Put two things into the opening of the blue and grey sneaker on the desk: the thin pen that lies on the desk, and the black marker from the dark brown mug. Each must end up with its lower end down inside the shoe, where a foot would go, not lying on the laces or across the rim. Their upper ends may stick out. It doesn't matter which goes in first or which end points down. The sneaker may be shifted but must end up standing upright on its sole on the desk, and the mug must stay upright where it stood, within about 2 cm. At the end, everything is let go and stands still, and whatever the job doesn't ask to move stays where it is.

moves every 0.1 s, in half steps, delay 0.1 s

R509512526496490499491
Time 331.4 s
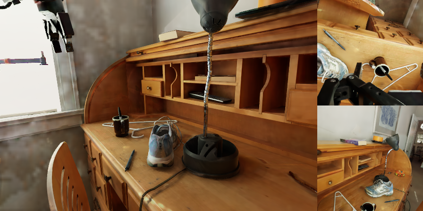C512 R428489396507598516426494567084e344412297

R516522552491482499491
R526532576487474498493
R527526567487478500500
R534528575485476499491
R540530579485472499491
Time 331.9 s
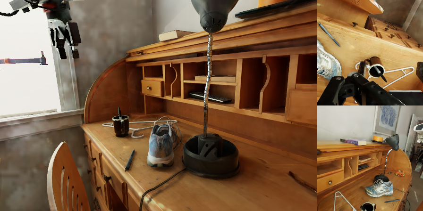C512 R429494403506599513420497559073e351406303

R543530589482468498494
R535524572485474499500
R537526576485474499491
R539528582484472497491
R542530591484468497491
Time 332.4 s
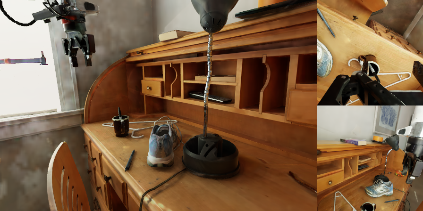C512 R433499415504600505411501546062e364399318

R534524575488474496500
R537528578487474498491
R538530580487472498491
R541532589484468497493
R534526573489476498500
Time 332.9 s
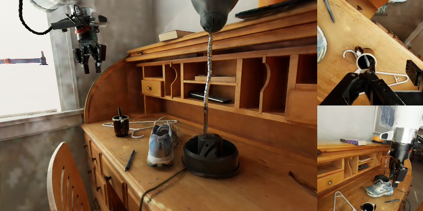C512 R437505428505600499405505531048e376398333

R534530575487474498494
R537532576485472499494
R539536584482468498494
R531528565485476499500
R531536565483476500500
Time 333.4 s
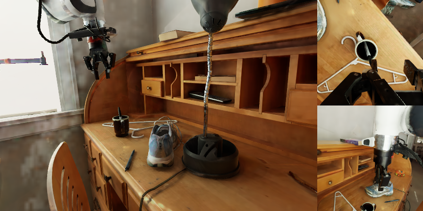C512 R442511441507600493402508515041e386400347

R535540564483474500500
R535542566483470500500
R530534557483476500500
R528538543485478499500
R526536531485480499500
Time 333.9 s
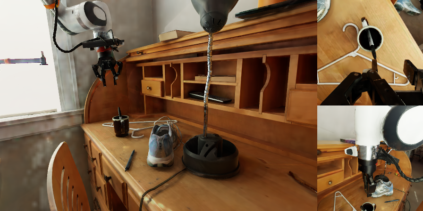C512 R446520452509599487400509500041e395406360

R522532522487482498500
R519528517487484500500
R517520513489486499500
R516514509491488499500
R513510508491490499500
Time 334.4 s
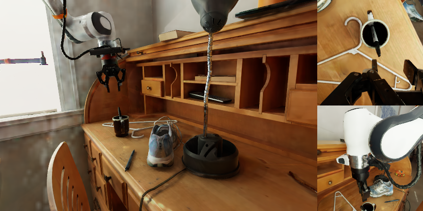C512 R449527456510598484401509491041e399411367

R513510506491490499500
R513510506491490499500
R513510506491490499500
R512504504493492498500
R509498501493494498500
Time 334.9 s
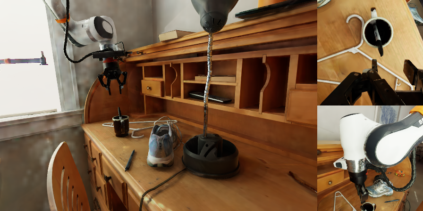C512 R450530457511598482401509486041e401413370

R508494499495496498500
R508492499495496498500
R508490497
R508490497
R506492498
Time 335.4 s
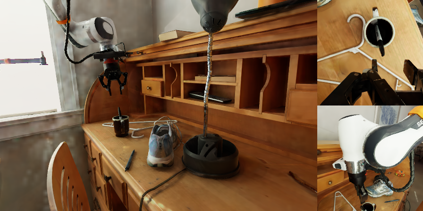C512 R450531457512597481402509485041e401413371

R503496501
hold
hold
hold
hold
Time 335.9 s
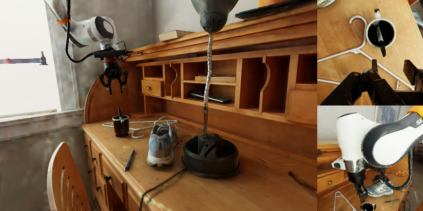C512 R451530457513597480402510483041e402414371

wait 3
R503528490
R506556485501498496500
R506576481502498495500
R507570485504498494500
R507566485504502494500
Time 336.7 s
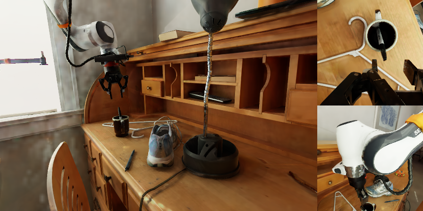C512 R451536456514597478402510481041e403415373

R509554489507502496500
R508546491507502496500
R506540492507502496500
R506534492507504496500
R504530494507504496500
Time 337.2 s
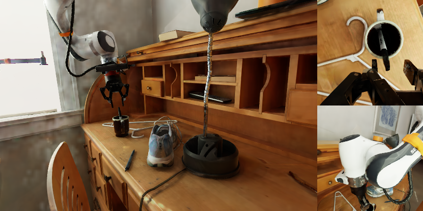C512 R452545454515596478403511480041e405418375

R504524494507504496500
R505522496507504496500
R505522496508504497500
R503520497506504498500
R503518497506504498500
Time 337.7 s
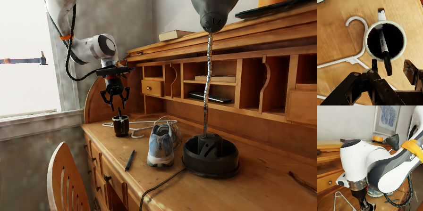C512 R453548453516596478403511480041e405419376

R503516497506504498500
R504512499507504496500
R504510499507504496500
R502508499507504496460
R500506500508504497460
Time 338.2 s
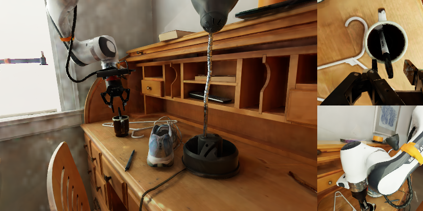C512 R453550453516596478403511480040e406419376

R500506500508504497461
R499504498506504498470
R499500496504502499479
R499496496502500499487
R499496496500500500488
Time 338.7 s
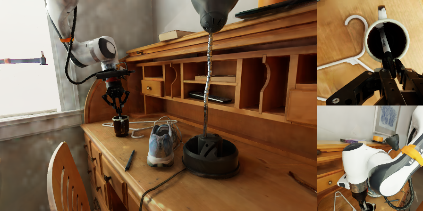C512 R453551453516597480402513482012e406419376

R499496496500500500488
R499496496
R499498496
R499498496
R499498496
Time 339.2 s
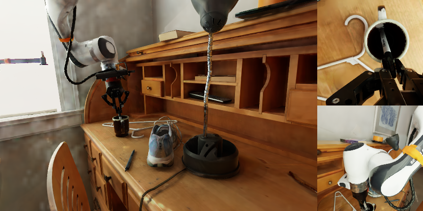C512 R453551453516597481403513482012e405419376

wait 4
R496452512
R491404522
R486362532500502500490
R478336541501504502490
R482332521506510504490
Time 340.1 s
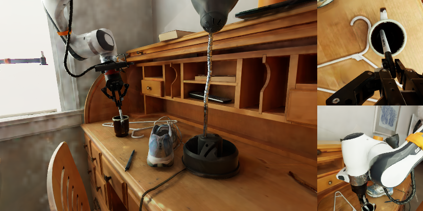C512 R453540455518597481403515483012e403415372

R491340499508516506490
R508378463511518507490
R520414440509518508490
R526444421509518508490
R517470433504512507490
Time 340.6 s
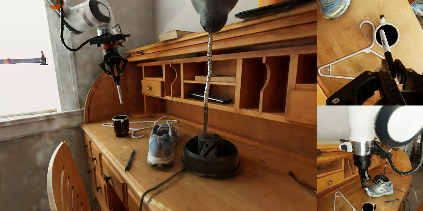C512 R455514453517597486402517495012e396407361

R521480433506510506490
R527484438510510505490
R538486432513512506490
R533488448512508504490
R539490448512508504490
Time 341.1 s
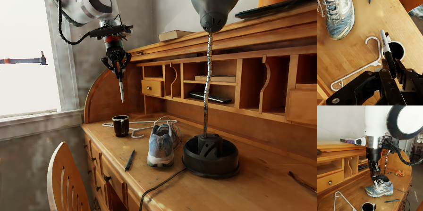C512 R462510439515598487401516506012e393403353

R542492450514508504490
R551494444514510504490
R543496458514508504490
R548496456513508502490
R551498457513508502490
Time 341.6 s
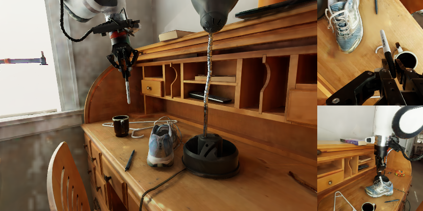C512 R471509427513599491402515515012e391401347

R559498450515510501490
R548498462513508502490
R554500460513508502490
R556500460513510502490
R565502454513510502490
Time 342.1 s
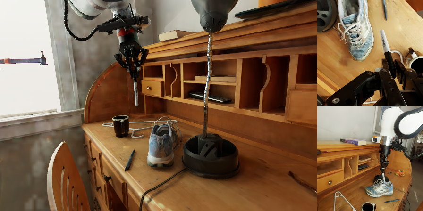C512 R480509416513599495404513525012e392400343

R555502464513508502490
R557504461513508502490
R560508460513508500490
R564512459513510500490
R558512465511508501490
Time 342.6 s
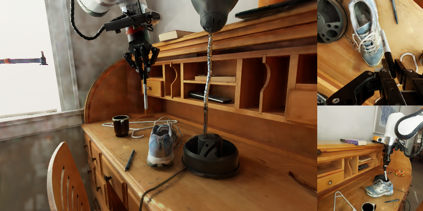C512 R490510406512599499407511534012e393400341

R550520474511506501490
R545526482511504501490
R540532488509504501490
R537530491508504499490
R534528495506502500490
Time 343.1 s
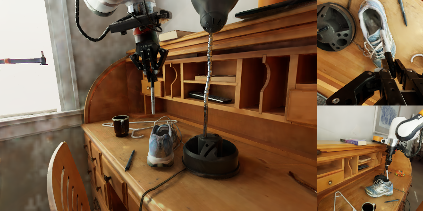C512 R497512398512599503409510541012e395400341

R532522500506500500490
R530520500506500500490
R530518500506500500490
R530518500
R530518500
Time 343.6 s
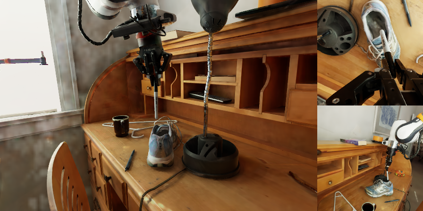C512 R499515395512599505411509544012e397401341

R525514504
R522512509
R521510512
R519508512
R519508512
R519508512
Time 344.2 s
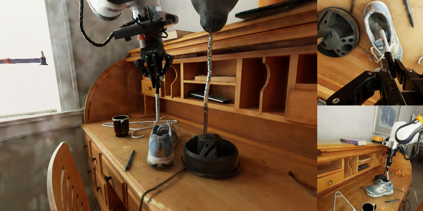C512 R500516394512599505411508545012e398401341

R518506511
R516504509
R511500509
R506498506
R501498504
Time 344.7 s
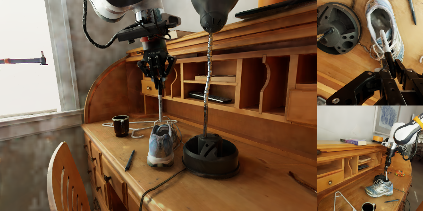C512 R503517395512599507410508543012e400402342

hold
R497498499
R497498497
R497498497
R495498498
R496498499
R496498499
R496498499
R496498499
R495528491
R492556484501502502490
R493572479
R498584475
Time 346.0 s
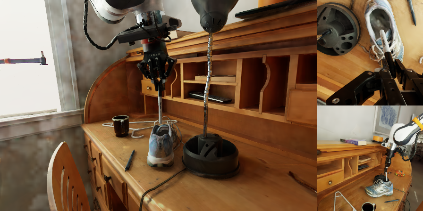C512 R502520395511599507410507544012e401402343

R501582478
R502574480
R503562484
R504548488
R503538490
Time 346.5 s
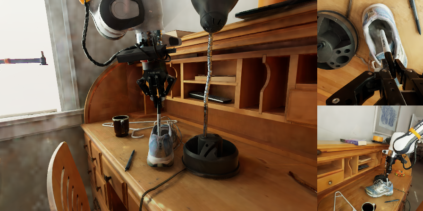C512 R501533391510599506410506544012e406405346

R504530492
R504528492
R504526492
R504526492
R502526493
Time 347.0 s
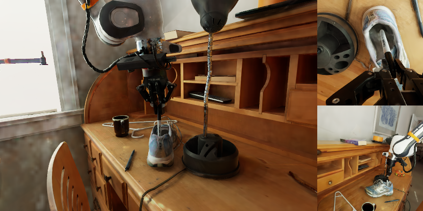C512 R501537390510599506410506544012e408406347

R502524495
R502518495501500496530
R503512497501498496530
R503508497501498496529
R504508499501498496521
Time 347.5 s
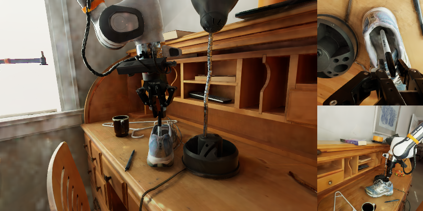C512 R501540389510599506410506544025e409406347

R503508497501500496513
R501508497501500497505
R499506498
hold
hold
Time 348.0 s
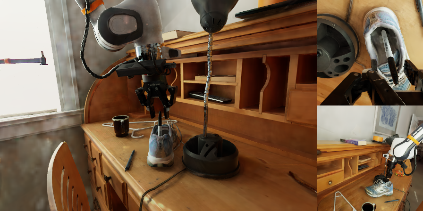C512 R501541389512599507410508544042e409406347

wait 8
R494456500494496502500
R487412500491492503500
R459418510480484505500
R431434520473480507500
R417464522471482508500
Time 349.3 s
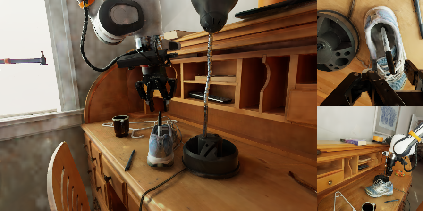C512 R500534390511599504408508538042e406405346

R413502524469482509500
R415530519469484509500
R422542514468484507500
R430556511467484507500
R437564509466482505500
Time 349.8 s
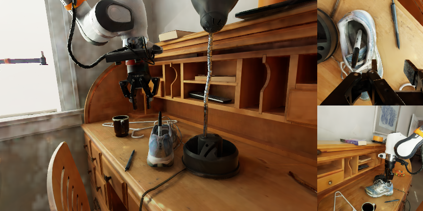C512 R485536397506599490403508523042e402404348

R448566507468484505500
R466550501473490503500
R481544494475492502500
R496536489477492501500
R502532489478494499500
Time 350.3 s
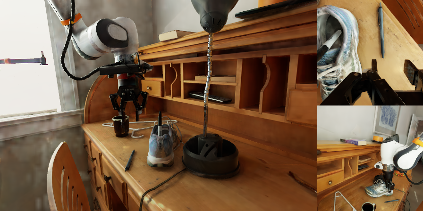C512 R475547400504597478401506511042e405407354

R505528490480494498500
R506524492482496498500
R506520492482498498500
R506516494484498497500
R506514494484498497500
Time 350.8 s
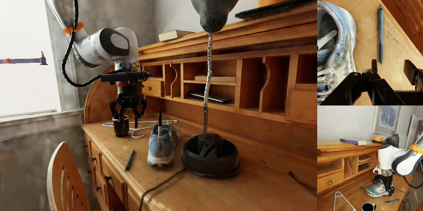C512 R474553399504596473400505506042e408410358

R506512494484498497500
R508510493484498497500
R508504493486500496500
R510500492488502496500
R510496492488502496500
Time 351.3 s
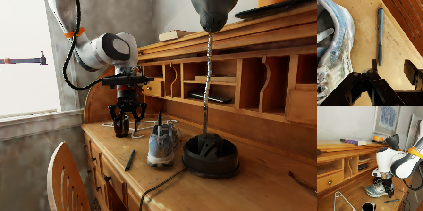C512 R473556399503595470400504503042e410412361

R510494492490502495500
R510492492490502495500
R510492492490504495500
R508494493492502496500
R507498496495502498500
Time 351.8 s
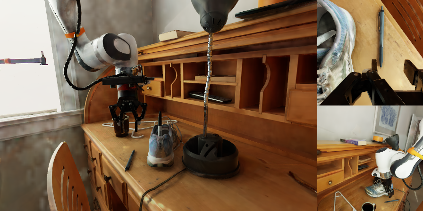C512 R474556399504594467400506503042e410412361

R505500496
R503502497
hold
hold
hold
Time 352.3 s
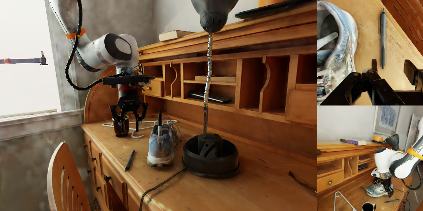C512 R475556398505594465400507504042e410413362

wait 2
R501528496487502500500
R502550493477502501500
R502564495471502502500
R506570498477502501500
R508566499483502500500
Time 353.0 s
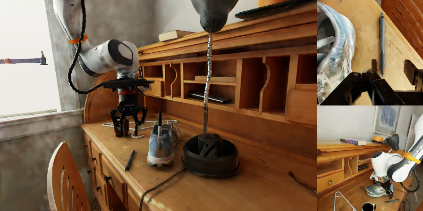C512 R474561397504590457400506504042e413416366

R511554494489502499500
R510540492492502501500
R507528496
R505522496
R504516499
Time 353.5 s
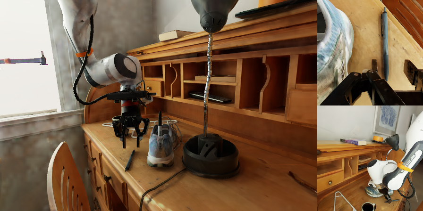C512 R475570396503587451400506505042e417423373

R501516497
R501518497
R501516497
R502514499
R503514501
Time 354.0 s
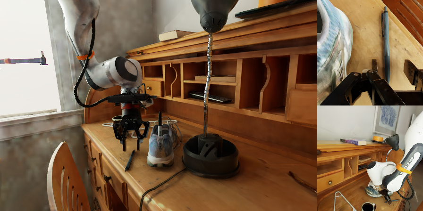C512 R475572395503586449400506505042e418425374

R501510504
R501508504
R501508504
R501506504
R501506504502500499460
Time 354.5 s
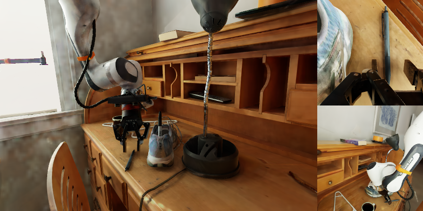C512 R475573394503586449400506505042e418425374

R501506504502500499460
R501506504502500499460
R501506504502500499469
R501504502502500499478
R501502502500500500487
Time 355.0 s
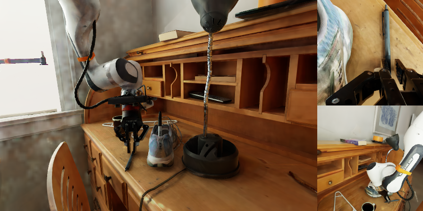C512 R475574395503586449400506505010e418426374

R500500500500500500492
R500500500500500500492
R500500500500500500492
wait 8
R500456500
R500410500
R497378499508500497492
R492358494516502497492
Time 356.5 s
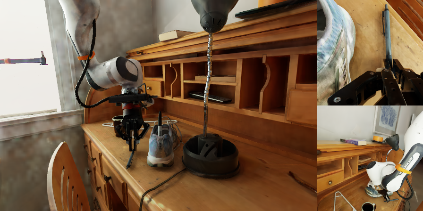C512 R477570396504587450400508505007e417424373

R485364488530504496492
R478380478539506497492
R477398476547508496492
R478408478551508495492
R480414479553506494492
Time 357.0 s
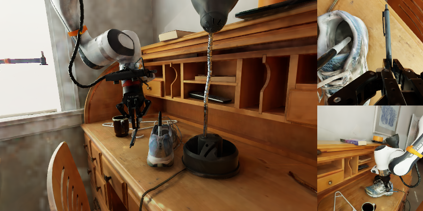C512 R480551398509594467402513511007e409411360

R483414481555506494492
R489416480554506492492
R495416479554506490492
R500420477554506490492
R505422477553504488492
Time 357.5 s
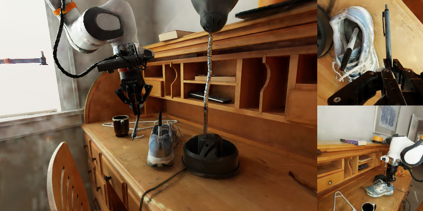C512 R483538397514599499403514522007e399402345

R511426475553504488492
R517428475550504487492
R521430474550506487492
R524432479550504487492
R526436483552504484492
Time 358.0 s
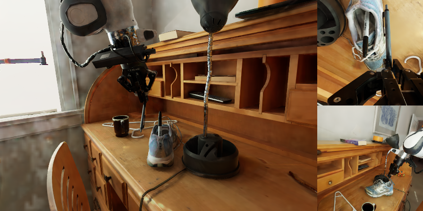C512 R490526394522593530406512532007e392399337

R528438484552504484492
R535438486552504484492
R541438490554504484492
R533454497546500486492
R524468502538498489492
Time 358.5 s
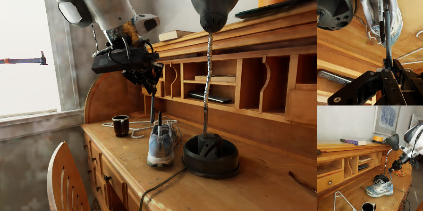C512 R497518388532578553409508542007e390399333

R515482506530498490492
R511490509526498491492
R513498506526498491492
R515500506523498492492
R514498504516498492492
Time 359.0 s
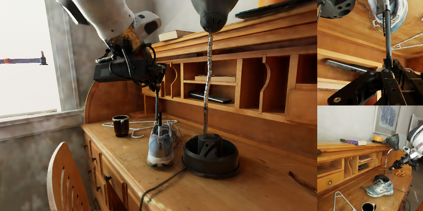C512 R500517387535567565410505544007e392399332

R512494504511498494492
R509490508508498493492
R507486508507498496492
R505486509507498496492
R504490507507498496492
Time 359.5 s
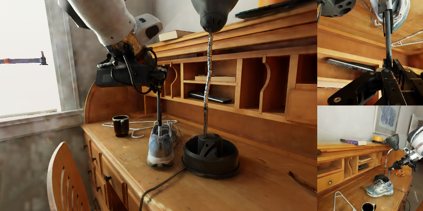C512 R501518387536565567410504544007e393399333

R503494503505498496492
hold
hold
hold
hold
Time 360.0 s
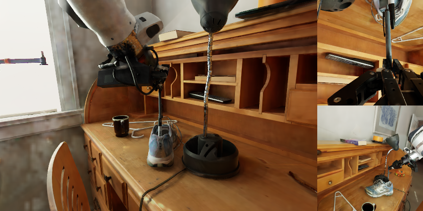C512 R501516388537562569410505544007e394399333

hold
R499530496
R497560491
R498574488
R497584484
R499580485
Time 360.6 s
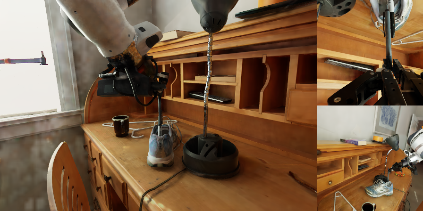C512 R501523387537561570410505544007e397400336

R502568487
R503556490
R506544492
R504534494
R504528494
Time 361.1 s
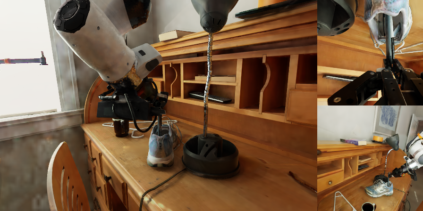C512 R500534385537562569410505543007e405404342

R502524495
R502522495
R502522495
R501522496
R501516496
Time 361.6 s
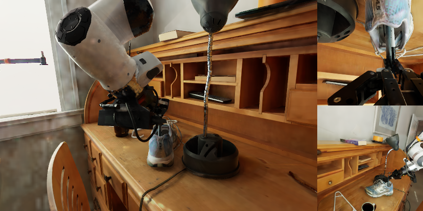C512 R501539385537562569410505543007e408405344

R501510497498500501534
R501506497498500501534
R500502500500500500533
R499502498500500500525
R497502499500500500517
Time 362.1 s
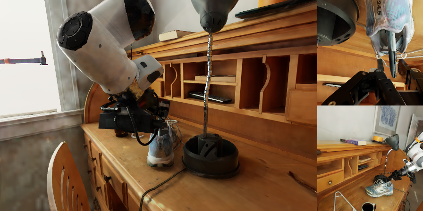C512 R501540384537562569410505543029e409406345

R497502499500500500508
hold
hold
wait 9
R488464483500500500514
R480426467500500500513
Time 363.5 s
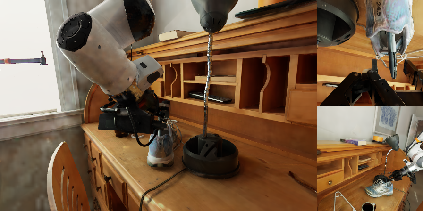C512 R501540384537562569410505543043e408406344

R458400447500500500540
R441380432501502502532
R445402445501504502529
R454428465501504502523
R467460484501502502515
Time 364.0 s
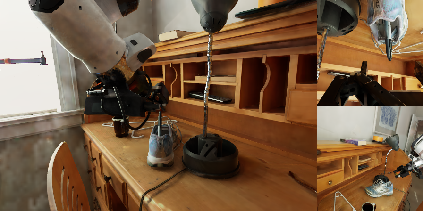C512 R496528376537562570410505543073e398401334

R478482493497502503507
R487494494
R493496492495502504500
R495494498
R496492501
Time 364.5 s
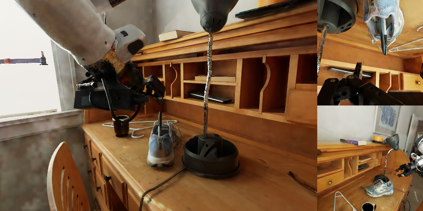C512 R493525375537562569410505543084e393399329

R496494501
R498496501
hold
hold
hold
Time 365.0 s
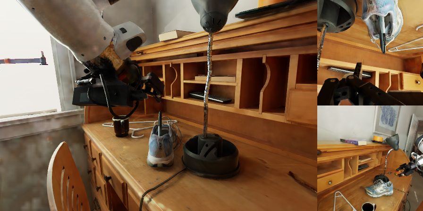C512 R493524375537562569410505544084e391399328

hold
hold
hold
hold
hold
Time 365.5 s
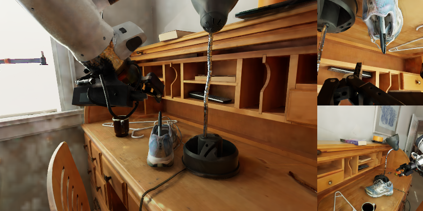C512 R493524375537562569410505544084e391399328

hold
hold
hold
hold
hold
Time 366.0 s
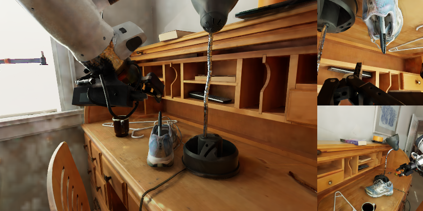C512 R493524375537562569410505544084e391399328

hold
hold
hold
hold
hold
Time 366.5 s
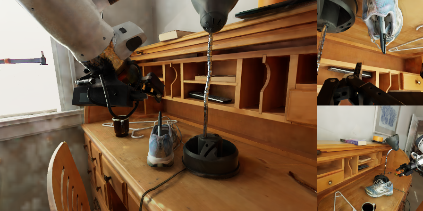C512 R493524375537562569410505544084e391399328

done
